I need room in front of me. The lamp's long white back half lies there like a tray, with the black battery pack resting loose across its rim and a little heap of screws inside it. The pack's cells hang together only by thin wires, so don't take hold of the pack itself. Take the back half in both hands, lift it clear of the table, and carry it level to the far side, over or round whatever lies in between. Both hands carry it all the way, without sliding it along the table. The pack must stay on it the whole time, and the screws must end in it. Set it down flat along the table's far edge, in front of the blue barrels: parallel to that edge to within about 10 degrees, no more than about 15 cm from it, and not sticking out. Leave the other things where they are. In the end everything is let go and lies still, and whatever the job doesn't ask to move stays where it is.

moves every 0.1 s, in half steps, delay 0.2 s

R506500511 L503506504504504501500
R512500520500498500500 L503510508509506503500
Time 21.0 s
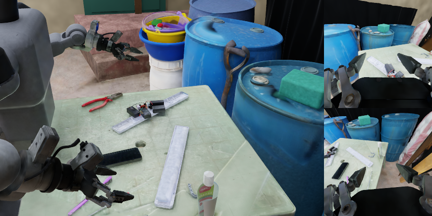C532 R486639381570559541552497415089e343603363 L485642576595530488489495401088e330649566

R515498530500496498500e511464484 L504514513509506505500e490460548
R512500522e505452485 L502510510507504503500e485456545
R506506521 L500514512507504503500
R510502523498496502500 L502514510507506503500
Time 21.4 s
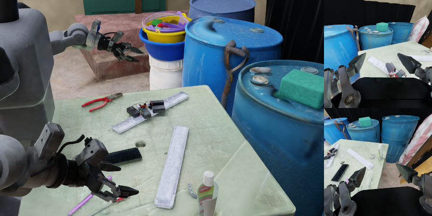C532 R489639385571557541553496415088e344601361 L485644576594531485485499401088e329645572

R511500531e515468483 L504514513509506505500e499464541
R513500530e514460485 L504512513511506504500e498456545
R509504529498496500500 L502514514511506504500
R508502525 L502512512507506503500
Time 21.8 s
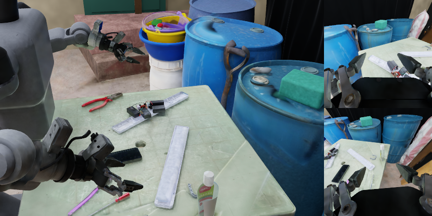C532 R491639389570558542554496416088e346595359 L486646578592534483480504402088e329640578

R510500525 L504510511507506503500
R511502529498498500500e518466487 L504510513509506503500e503470530
R512500532e520458484 L504510511511506502500e503466532
R507506531498496502500 L504512511511506504500
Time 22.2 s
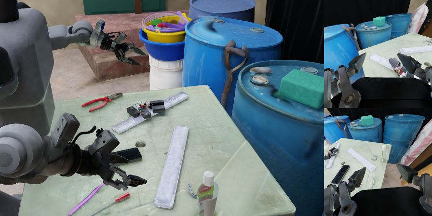C532 R493639394570558542555495416088e349592356 L487648579591537480475509403088e330635584

R507504531 L504512511509508505500
R509502531 L504510513509508503500
R507502527500496500500e518482489 L504508513507504503500
R507500527e520480488 L504508510507506503500
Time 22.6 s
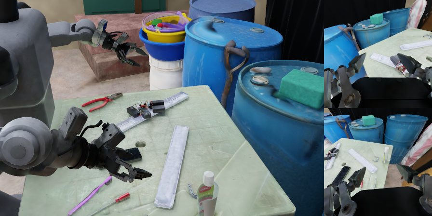C532 R495639399569559542556494417088e353588354 L487650581589541478470515406088e331630590

R508504525 L504508510509508503500
R507502531 L504508513511506502500
R508502533500496502500 L504508511509506503500
R508504533 L506508509509508503500
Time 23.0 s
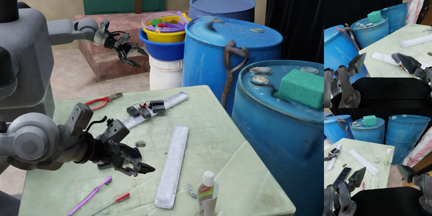C532 R497640404569559543557494418088e356586352 L488652582587543476465519408088e333627593

R510502533 L506510511509508503500
R505502528 L504508510507506503500
R505502528e521490490 L503508508507506503500
R507502529500498502500e524488488 L505506507509508503500
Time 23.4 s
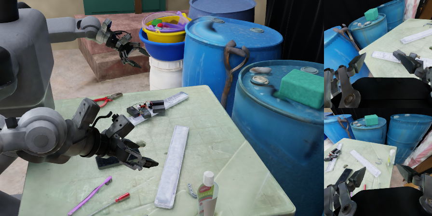C532 R499640409568559544558494418088e361586349 L489653584585546474460524412088e336624597

R504504534 L508508509509508503500
R505504532 L508508509509508503500
R506504534500496502500 L506508509509508503500
R504506534 L506506509509508503500
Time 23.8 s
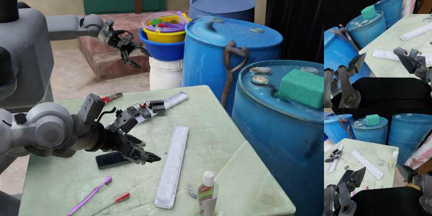C532 R501640415567560544558495419088e365585347 L490655585582550472454528415088e338621600

R504502526 L505506507507506503500
R503504528 L505506507507506503500
R503504530 L505508507509508503500
R502504534498496502500 L505506507509508503500
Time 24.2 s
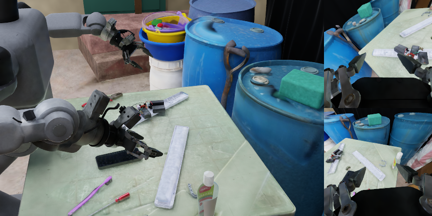C532 R502641420566560545559495419088e370586345 L491656586580553470450531420088e341618603

R502506534 L505506507509508503500
R506502534 L507506507509508503500
R502504534500498502500 L507508507509508505500
R501504528 L505506507507506503500
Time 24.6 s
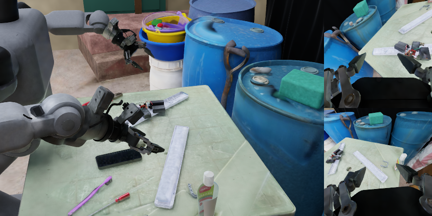C532 R503642425565561545560495420088e376586343 L492657587577556469444535425088e344614606

R501504528 L505504507506506501500
R501506530500498502500 L505506505509508503500
R500506535 L507506505509510503500
R500506533501498504500 L507506507509508503500
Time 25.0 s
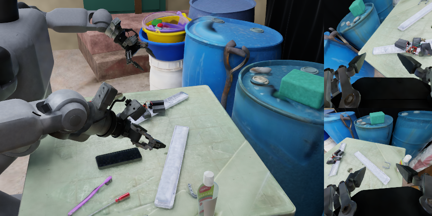C532 R504643431565562545560496420088e381587342 L493658588574559468440538430088e347611609

R500506533 L508508509509508505500
R502506532 L507506505507510505500
R499506529500498502500 L505504507507506503500
R497506529 L505506507506506501500
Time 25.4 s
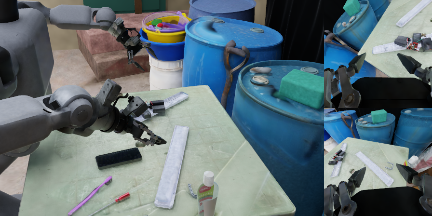C532 R504644436563563546560497420088e388587341 L494659589570563467434540436088e351606612

R499506529498498502500 L507506503507508503500
R498506533 L507506505509508505500
R498506535498498502500 L507504505509508503500
R498508535499498504500 L507506505507510503500
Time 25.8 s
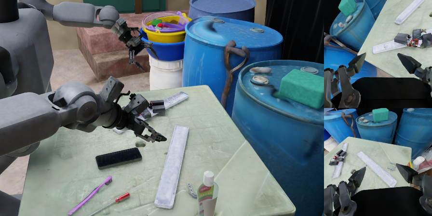C532 R504645441562564545561497421088e395587340 L495660589568566466430542442088e355602614

R498508535 L507506507507510503500
R499504527 L507504507507506503500
R496506525500498502500 L505506505507506503500
R495508529501498504500 L507506503507508503500
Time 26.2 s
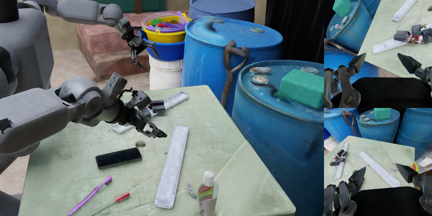C532 R505647447561565545561498421088e404587340 L497661590564568465426543449088e360597616

R495510531 L507506505509508503500
R495510531498498502500 L507506505509508505500
R493512532 L507508505507510505500
R494510534499496504500 L507506505507510503500
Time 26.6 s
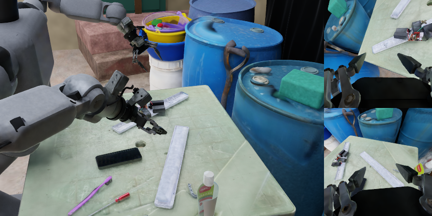C532 R504648452560566545561499421088e411588341 L498662590561571465422544455088e364592618

R495510527 L503508506507506503500
R498508525 L503508504507506503500
R496508525499500504500 L507508503507508503500
R493512530 L507508505509510505500
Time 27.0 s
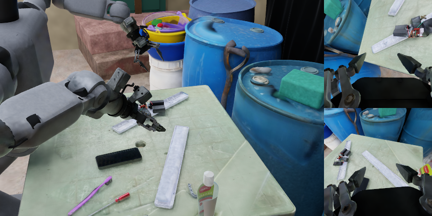C532 R504649458558567546563499422088e419588342 L499663591557574465419545462088e369586619

R497510529498498502500 L507506505509508505500
R495510529 L507506503507508503500
R495512529499500504500 L507508503507510503500
R494512523 L505508503507508503500
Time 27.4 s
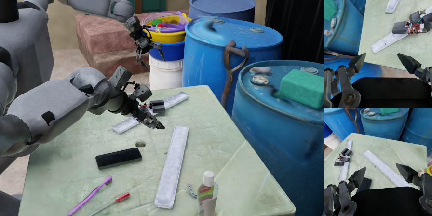C532 R503651463556569545563500422088e427588344 L501663591553577466416545470088e375581619

R496508523498498502500 L507506503507506503500
R494512523497500505500e544486519 L507508503507508505500
R493512530e549484524 L509506503507510505500
R495508529496498503500 L507506503507510503500
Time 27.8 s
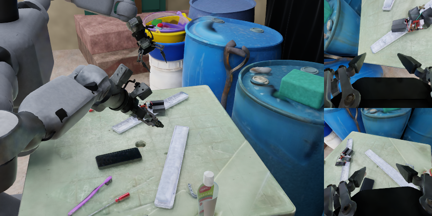C532 R501653468554571544563501422088e435588347 L502665591550580466413544477088e380577619

R493512528 L507506503507508503500
R497510527498498502500 L509506503507508505500
R494510521 L508504501507508503500
R494510521498500502500 L508504501506508501500
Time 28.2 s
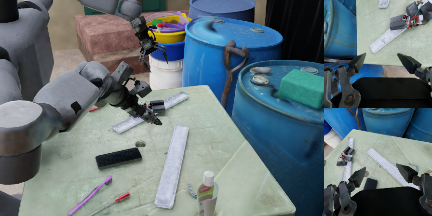C532 R500655474553573544563501422088e444586352 L504666591545583467411543484088e386573618

R492514524497500505500 L508506501507508503500
R490514526e544486531 L510504500507508503500
R492512526496500503500e540486532 L510504500507510503500
R492512524 L509506503509510503500
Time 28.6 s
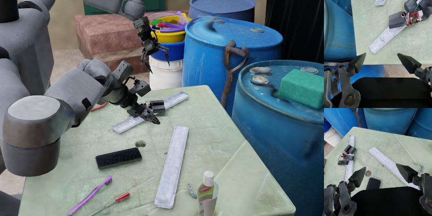C532 R499657478551575543563501423088e451586356 L505667591542585468409541492088e391570617

R493510530498498502500 L511506502509510503500
R492510522 L508504501505508503500
R493510519496500503500 L508504501505506503500
R490512522497500505500 L508504501507508503500
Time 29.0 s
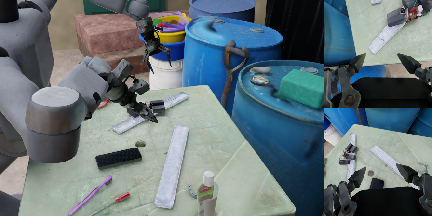C532 R497660483549576542564501423088e458585362 L507668591538587469408540500088e396567616

R489512528497498505500 L510506498507510503500
R490512526 L510506498507510503500
R491512528498498502500 L510508500509510503500
R488514526496498503500 L510506498509510503500
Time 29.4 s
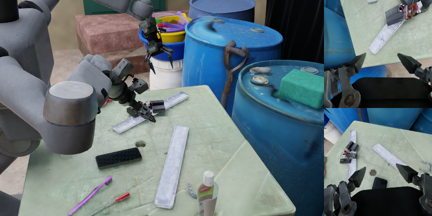C532 R495662487547579540564501423088e464585368 L508669590534589471408538507088e401565615

R493510519e526494532 L508504499505508503500
R489510520498500502500 L508504499505508503500
R489514520497500505500 L510506500507508503500
R488514522495498505500 L511508496507510503500
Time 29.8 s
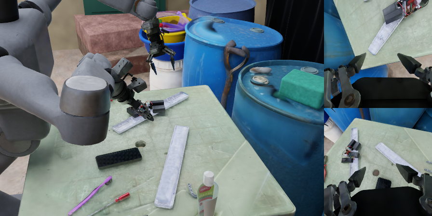C532 R493664492546580539564501423088e470585374 L510670590530591473407535515088e407563613

R488514522 L510508496507510503500
R488512524496500503500 L510508498507510503500
R486516525 L510508498507510503500
R492510522498498502500 L508506499507506503500
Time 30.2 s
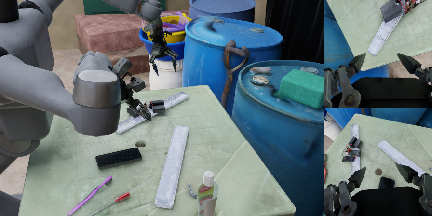C532 R490667496543582537564500424088e474585381 L512672589526593475408532523088e412562611

R487512518496498503500 L508506499507506503500
R487514520494500503500 L510508498507510503500
R484514523 L511510496507510503500
R486514523496498503500 L511510496507510503500
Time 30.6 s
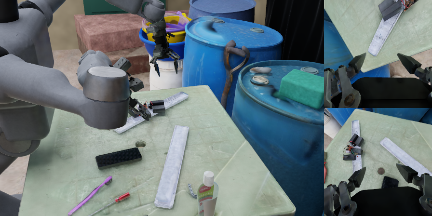C532 R487670500542584535565499424088e478585387 L513673589523595478409529529088e417561608

R483516521496498503500 L510510496507510503500
R486514523496498503500 L510510496507510503500
R487512518 L508508497505508503500
R489512518496500503500e512490536 L510508496505508503500
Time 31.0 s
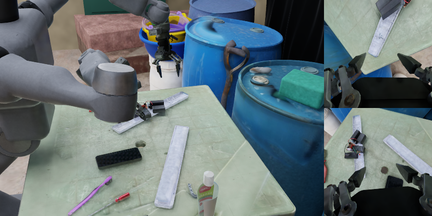C532 R484673504540586533566498425088e481586395 L515675588520596481411526537088e422561606

R485516517494500503500e514486544 L510510496507508503500
R485516519494498501500 L509512494507510503500
R485516517494498501500 L509514494507510503500
R485518517494498503500 L510514496507510503500
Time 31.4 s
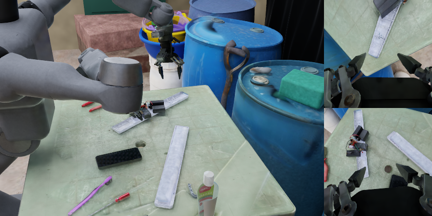C532 R481675508538587531566498425088e484586402 L516677587516597483412522543088e427561603

R483520517494498503500 L511512494507510503500
R486516513e506484537 L509508494505508503500
R484516513496500503500e507480539 L509510494505508503500e515514495
R488514512494498501500 L509514494507510503500e515516495
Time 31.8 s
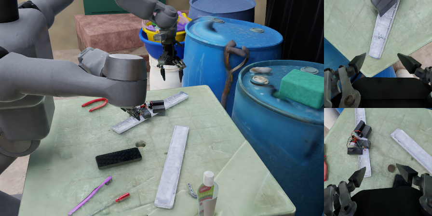C532 R478678511536589528567496426088e486586410 L518680586513598487415518550088e431562600

R487516517494498501500 L510516490507510503500
R484518515494498503500 L510514490505510503500
R482518513494498503500 L509512494504508501500
R486516511494500501500e503494538 L508512497504508501500
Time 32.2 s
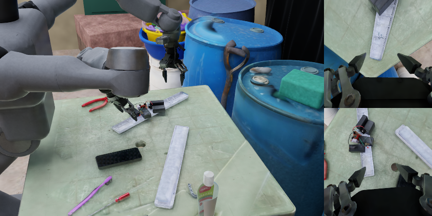C532 R475681514535590526568495427088e487585417 L520682584510599490418514556088e435564598

R486516511494500501500e502492536 L507510495504508501500
R492510510 L507508495504506501500
R493510507498498500500 L507508495504504501500
R493510505496498503500 L505510495502504502500
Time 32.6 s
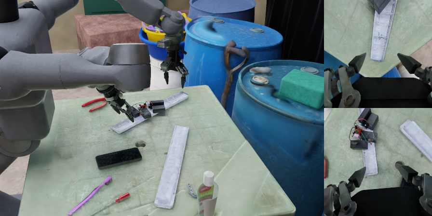C532 R471684516533591523569493427088e488585424 L521685584508599493421511561088e438565596

R491512506 L504510497502506502500e508514499
R491510508 L504508497502506502500
R491508506498500500500 L505506495502504502500
R493508505e499498520 L506506497
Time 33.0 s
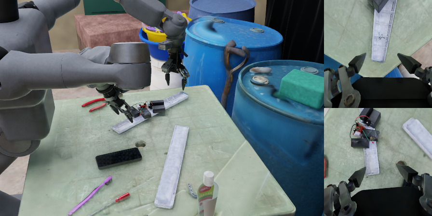C532 R470686517532592522569493428088e488585427 L522686583507600495424509564088e441566594

R493508505496500501500 L505506495502504502500
R495508505 L504506497
R497506505 L504504497502504502500
R496508503498498500500 L504504499
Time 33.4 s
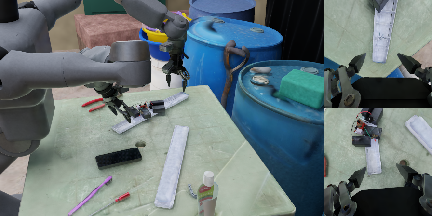C532 R468687518532593520569492428088e488586430 L523688582506600496425507566088e442568593

R494508503 L504506497502504500500e502514502
R495508505496500501500 L504506497502504500500e503514504
R493508505 L503506495502504502500
R493508505 L502506498
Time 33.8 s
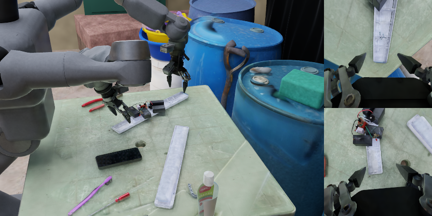C532 R467688519531593519570491429088e488586432 L523689582505600497427505568088e443569593

R492508503498498500500 L503506495
R496506501 L502504500
hold
hold
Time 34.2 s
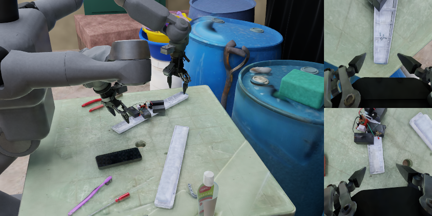C532 R466689520531593518570490430088e487587434 L523690581504600498428504569088e444570592

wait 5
R501506508500502500500 L502506502500502500500
R502510514 L505512505
R503512516 L505514505500504500500
R504512513500502500500 L505512505
R502510514 L503510506
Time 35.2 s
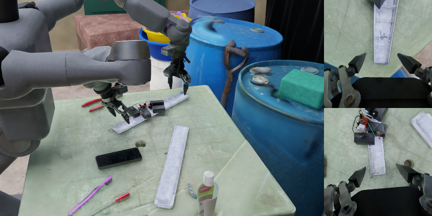C532 R466691522531593517570490429088e487588436 L524691582504600498429504570088e445571592

R502508512500502500500 L503508506
R501508508 L503510504
R501510504 L500512502
R501512504 L498512502
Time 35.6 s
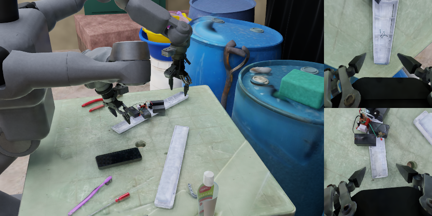C532 R467693524532593517569489429088e487589439 L525693583504600498429504571088e446572591

R501510504 L500510502500502502500
R501510504 L500510502e501516504
R501510504 L500510502e497516507
R498508502 L498508500
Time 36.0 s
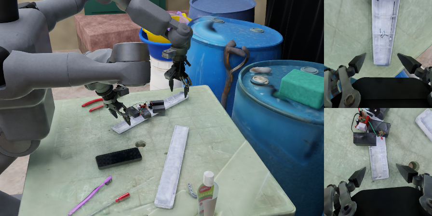C532 R467695524532593517569489429088e487591440 L525695583504600498430504571088e447574591

R498506502 L499508504
R500508502 L499508506
R500510502 L499510504
R500510502 L500510502
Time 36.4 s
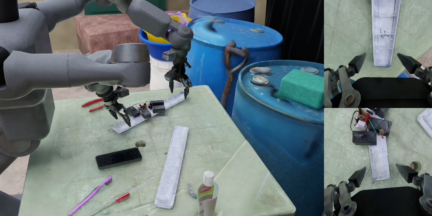C532 R467696524532593517569489429088e487592440 L525697582503600498430504572088e447576591

R498510502 L500510502
R498508502 L500510502
R498506500502502502460 L500506502502500500460
R500502502502502502460 L500502502502500500460
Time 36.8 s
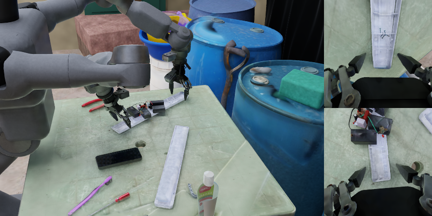C532 R467698524532593517569489429088e487593440 L525699583503600498430504572088e447577591

R502500500500500500460 L498500500500500500461
R502498500500500500478 L498502500500498500480
R502498500500500500481 L498502500500498500482
R502500500500500500481 L498500500500500500482
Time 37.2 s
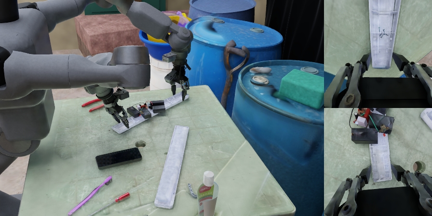C532 R467699525531593517569490428059e487593440 L526699583504600499430503572059e447578591

R502500500500500500481 L498500500500500500482
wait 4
R500494500 L500494500
R500488500 L500488500
R500476502 L500478500
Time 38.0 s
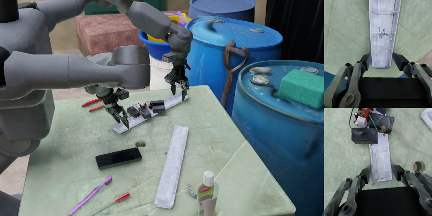C532 R467699525531594517569490428059e487593440 L525699583504600499430503571060e447577591

R503466504 L502468502
R503468506 L503470504
R503468504 L502470502
R503466504 L502468502
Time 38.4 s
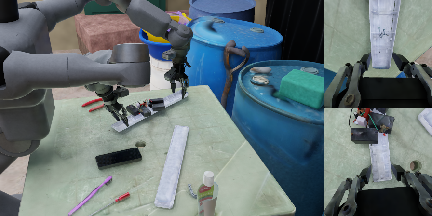C532 R466696524530594516569490428059e487591440 L525696583504600499430503571060e446575591

R503462506 L505464503
R503474506 L505476503
R503488504 L503490504e493504507
R502494502 Le495508507
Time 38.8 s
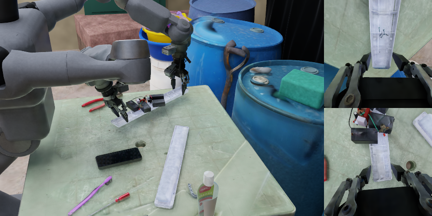C532 R466690524530594516569490428059e487588439 L525690583504600499430503571060e445573592

R503494504
R501494504
R501494504 L502498502
R501496504
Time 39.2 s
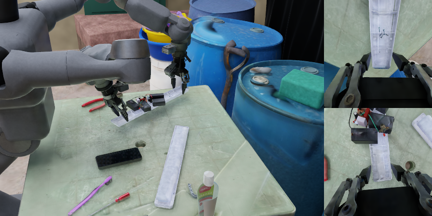C532 R467690524531594517569490428059e487588438 L525690582504600499430504571060e444573593

R503498504
R502498502
hold
R506492499 L502492502500498500490
R510486498500498500490 L503486504
R519486493500494500490 L507486503500494500490
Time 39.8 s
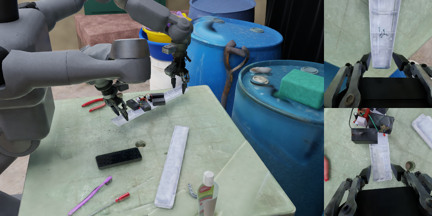C532 R467689524531594517569490428059e487587438 L525690583504600499430503571060e444573593

R525490490500492500490 L509490505500492500490
R524492488500494500490 L509492503498492498490
R526496487500494500490e502504467 L508494501498492498490
R526500487500492500490e502508463 L509498503498492500490
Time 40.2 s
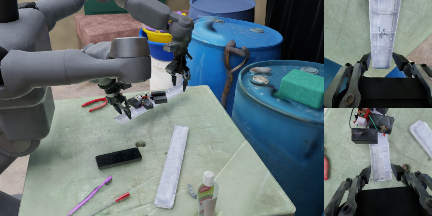C532 R470686523530594518572490431059e487585434 L526687584504600500427503568059e445573593

R526502487500492500490 L509498503500492500490
R526502487500494500490 L509500503500492500490
R519502491 L506500499e500512502
R521502490500496500490 L508500499498494500490e501514504
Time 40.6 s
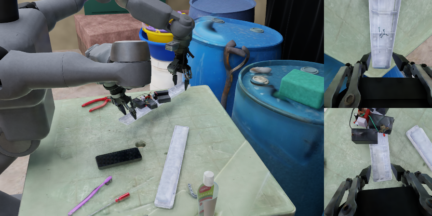C532 R475686521530593520576490436059e488585428 L528687585504600500423503564059e445573592

R527504489500492500490 L508500501498492500490
R530502487500492500490 L511500502498490498490
R530502487498494502490 L510500498500492498490
R528504487498494502490 L510500498500492500490
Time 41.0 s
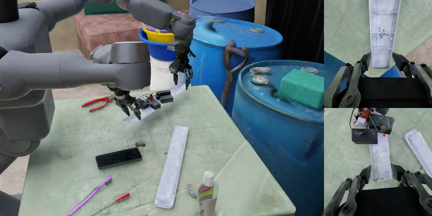C532 R480686520529593522579490440059e487584423 L529687586504600500420503560059e446575592

R523504490500494500490 L508498499498494500490
R524502488500494500490 L508500499498494498490
R526502487500494500490 L508500499498492498490
R528502487500494500490e496464490 L510500498498492500490
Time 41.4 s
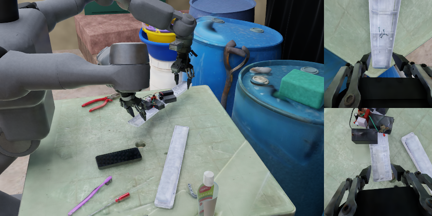C532 R485686518527593523582490444059e487582419 L530687587504600500417503556059e446576591

R528504487500494502490e495454495 L510500498500492500490
R534502486498492500490 L512500498500490498490
R526502487 L510498496498492498490
R525502490498496500490e494466501 L508498497498494500490
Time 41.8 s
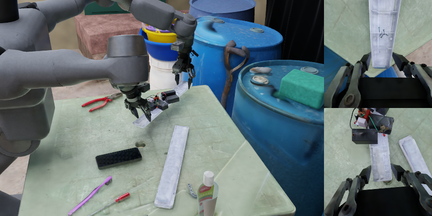C532 R490686517525593525585491449059e486577416 L531687588504600501414503551059e447577591

R527504489500494500490e493454505 L508498497498492500490
R534502488500492498490 L512498498498492498490
R532502486498492500490 L511500496500492498490
R530502487498494500490e493464505 L510500496500492498490
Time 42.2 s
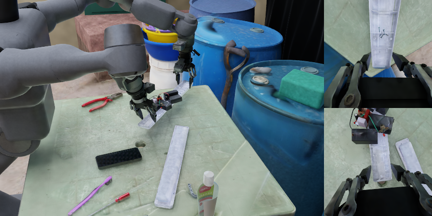C532 R495686515524593526588490453059e485571416 L532687589504600500411503546059e448577590

R523502490500496500490e490454514 L507500495498494500490
R527502489500494500490 L508498497498494500490
R531502489498494500490 L510498496500492498490
R531502489498494500490e492468512 L509498494498492498490
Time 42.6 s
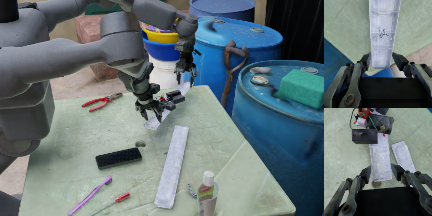C532 R500686514523593528590490458059e484565416 L533687589504600501409503541059e449578589

R531502489500494500490e489460518 L509500494498492500490
R534502488500492500490 L511500496498492498490
R529502489 L509498494500494498490
R525502492498496500490e493478516 L507498495500494498490
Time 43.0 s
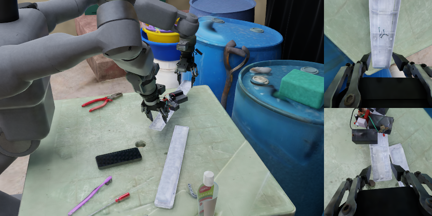C532 R505686512521593529593490464059e482560418 L534687590504600501407503536059e450579589

R529502491498494500490e491472520 L509500494498492500490
R534502488500492500490 L510500496498492500490
R533502490500492500490 L511498496500492498490
R529502491500494500490e496486513 L509498494500492498490
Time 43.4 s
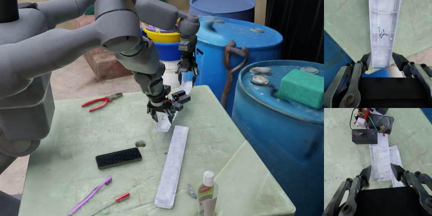C532 R511686511519594530594490469059e481556420 L535687590504600501405503531059e450579588

R523502492e495484517 L507498495498494498490
R527502491498496500490 L509498494498494498490
R531502493500492500490 L509498494498492500490
R533502492500492500490 L509498494500492500490
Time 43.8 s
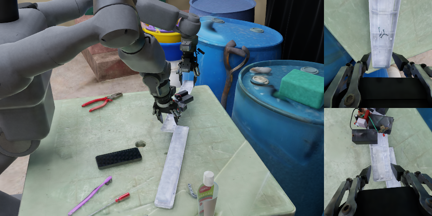C532 R516686510518593531596490473059e481554421 L536687590504600501404503526059e451580587

R529504493500494500490 L509500494500492498490
R529504493500494502490 L509500494498492498490
R523504494 L507500495498494500490
R525504494500496502490 L509498494500494500490
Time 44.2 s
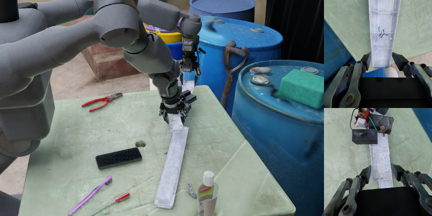C532 R522686509517593532597489480059e481555421 L537687590504600502402503520059e452581586

R529504493500494500490 L507500493500492498490
R531504493500492500490 L507500495498490498490
R530504495500492502490 L507500495498492500490e508494488
R530504495500494502490 L509498494500492500490e510494486
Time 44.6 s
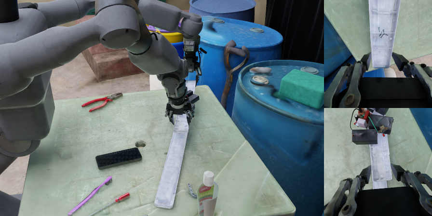C532 R527686508515593533598490484059e481556422 L538687590504600502401503515059e453581585

R524504496500496500490 L510496496500494498490
R524504498500496500490 L508498497500494498490
R528504497500494500490 L507498495500492498490
R532504497500492502490 L509498494498492498490
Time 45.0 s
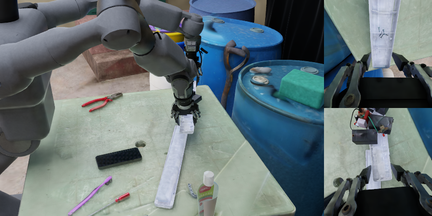C532 R532686507513593533599490490059e482557424 L539687590503600502401503510058e454581583

R532504495500494502490 L509498492498492498490
R530504495500494500490e510526496 L509498492500492500490
R523504494e509526492 L509500492500494500490
R522504498500496502490 L509500494500494498490
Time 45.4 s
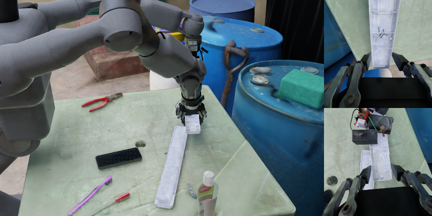C532 R538686507511593534599490496058e483559425 L540687590504600502400503504058e454581583

R526502499501494504490 L505500495498492498490
R530502499500492502490 L507498495498490498490
R532504497500494500490e508530501 L509498492498490500490e510496486
R530506497500494500490e510534496 L509498492500492500490e511496484
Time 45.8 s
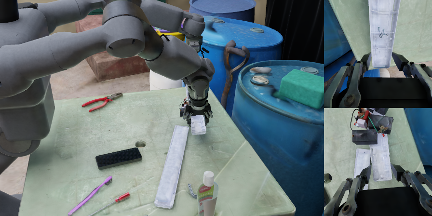C532 R543686506509594534599490501058e484563426 L541687589503600503400504499058e455582582

R521504502503496504490 L508498499502494500490
R521502504502494502490 L508496499500494498490
R527502501500494502490 L507498495500492498490
R528504499500494502490e507534507 L509500492500492498490
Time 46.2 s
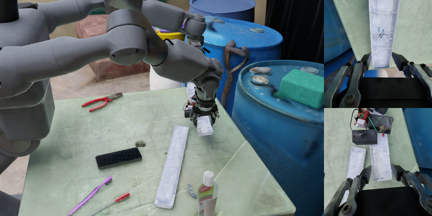C532 R549686506507594535599490506058e485568426 L542687588503600502400503493058e456582580

R530504497500494500490e507538505 L509500492500492498490
R529504501502494502490 L509500492500492500490
R523502502502494502490 L507498495500494500490
R523506502500496502490 L509502494500494498490
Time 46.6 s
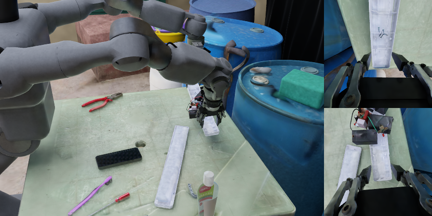C532 R554686505506594535599490512058e486573429 L542687587503600503401503487058e457582579

R524510500500494502490 L507506493498492498490
R528512499500494500490e503546520 L509508492498492498490
R528512497500494500490e503548520 L510508490500492500490
R515508504 L508504497e508500486
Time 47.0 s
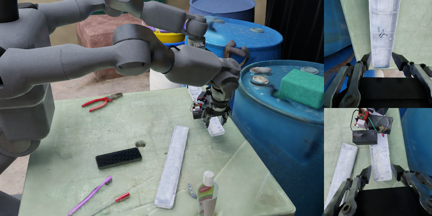C532 R559687505503594535598490517058e487578433 L543688587503600503402503482058e458583578

R509514505 L504510499
R505518505500498502490 L502514502500498498490
R507520503 L504516497
R506520501 L503518495500498500490
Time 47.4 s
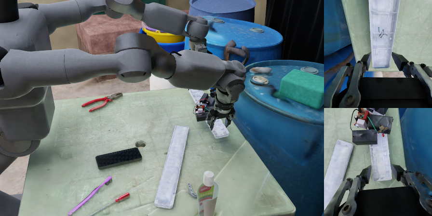C532 R563689505503594535597490520058e487585436 L544689586503600503402503479058e459585576

R504518501 L503514495
R502516500e500524498 L503512495
R500514500e499520496 L501512496
R495512505 L502512498
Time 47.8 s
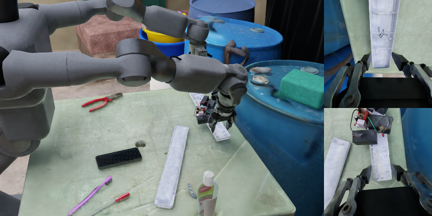C532 R564692505502594534597490521058e487589439 L545692586503600503403504478058e460587575

R498512502 L502512498
R498512502 L504510497
R498510502 L504508497
R498510502 L504508497
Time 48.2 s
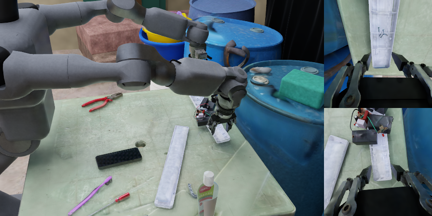C532 R564694505502594535597490521058e487592438 L544695586503600503403503478058e460588575

R500510502 L504510499
R500512502 L504510497
R498512502 L504510497
R498510500 L502510498
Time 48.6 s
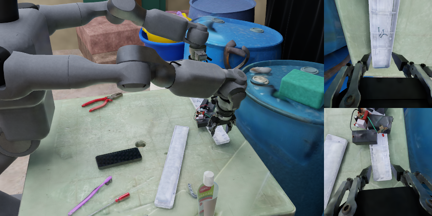C532 R564696505502594535597490521058e487594439 L544696586503600503403503478058e460590574

R498510500 L504510497
R500510502 L504510497
R500510502 L504510497
R498510500e499514496 L501508496
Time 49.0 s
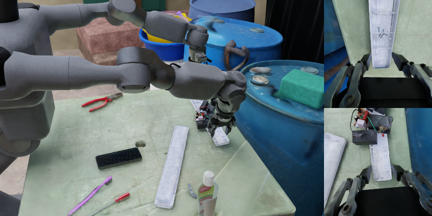C532 R564698505502594535597490521058e487595440 L544698586503600503403503478058e460591574

R496508501e499512494 L499508496
R494508503 L499508496
R494508501 L499508496
R494508501 L499508496
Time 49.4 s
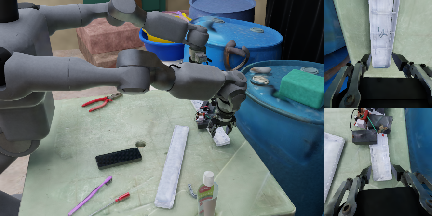C532 R565698506502594535597490521058e486596440 L545698586503600503403504478058e461591573

R494508501 L499508496
R494508501 L499508496
R496506501 L499508496
R496506501 L499508496
R496506499 L499508496
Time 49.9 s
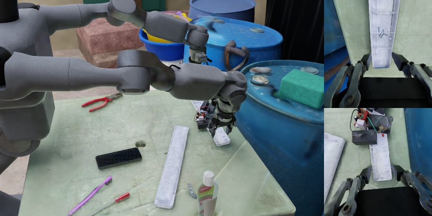C532 R565698506502594535597490521058e486597440 L545698586503600503403504478058e461591573

R496506499 L499508496
R496506501 L499508496
R496506501 L499508496
R496506499 L499508496
R496506499 L499508496
R496506499 L499508496
R496506501500498500518 L499508496498500500519
R496506501500498500518 L499508496498500500519
R494504499500498500515 L499506496500500500516
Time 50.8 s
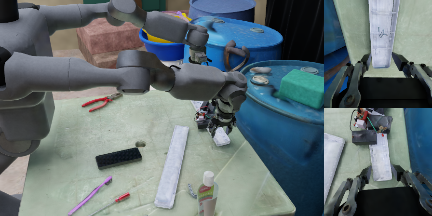C532 R565698506502593536597490520059e486597439 L545698586503600503403504478059e461592573

R500498498500498500506 L504496499500498498506
R504496497 L502494502
R506496497
hold
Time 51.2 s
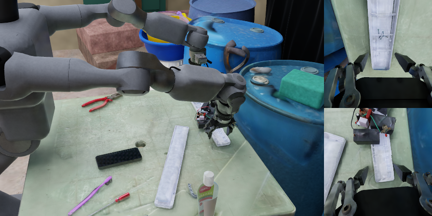C532 R564699506502593536597490521074e486597439 L545700585503600503403504478076e461592573

hold
R503486495500500500513 L500488502500500500513
R503474493500500500513 L500476500500500500513
R503478495500502500510 L502480500500500500509
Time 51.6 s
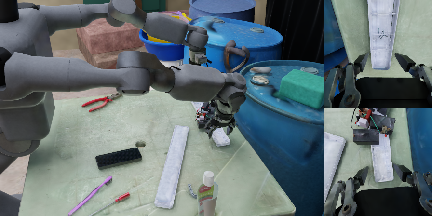C532 R564699506501593536597490522076e486597439 L545699586503600503403504477077e460592573

R500478498 L498482498
R498476498 L496478499
R499468496 L498470498
R499466496 L498472498
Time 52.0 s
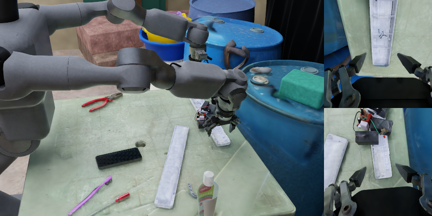C532 R564695505502594535597491521087e487594437 L545695585503600502403504477088e460589574

R500476500 L496484499
R498476500 L492484501
R491474497 L490480500
R493468497 L490472500
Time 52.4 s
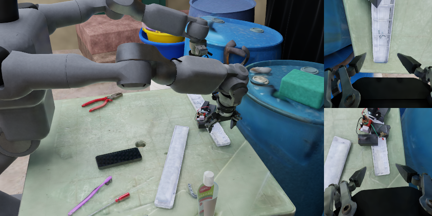C532 R564690504502594535597490521087e487589434 L545690585503600502403504477088e459585576

R493466497e501484469 L489472498
R494472499e501490473 L490478500
R493482505 L494490499
R497492505
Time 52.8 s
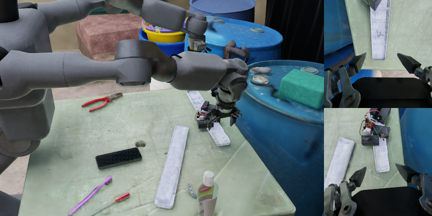C532 R563685502502594535597490521087e488586430 L543684585503600502403504477088e457580579

R498496502 L496504501
L496502501
L498502500
hold
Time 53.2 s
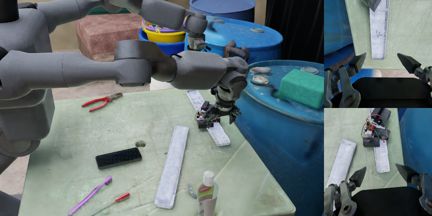C532 R562684502502593535597490521087e488585429 L543684585503600502403504477088e457579579

hold
hold
hold
hold
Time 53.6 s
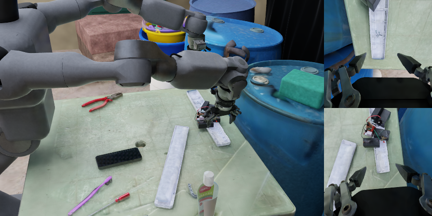C532 R562683503502593536597490521087e488585428 L542684585503600502403503477088e457579579

hold
hold
hold
hold
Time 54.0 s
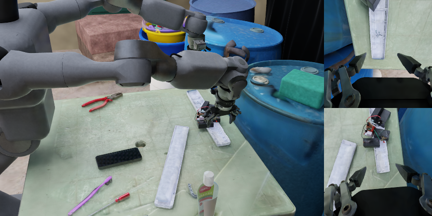C532 R562683503502593536597490521087e488585428 L542684585503600502403503477088e457579579

hold
hold
hold
hold
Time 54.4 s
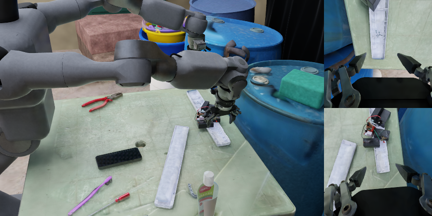C532 R562683503502593536597490521087e488585428 L542684585503600502403503477088e457579579

hold
hold
hold
hold
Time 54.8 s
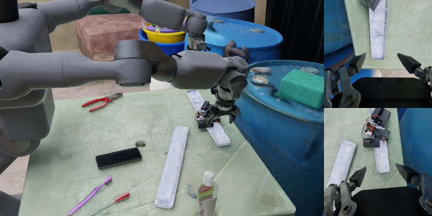C532 R562683503502593536597490521087e488585428 L542684585503600502403504477088e457579579

done
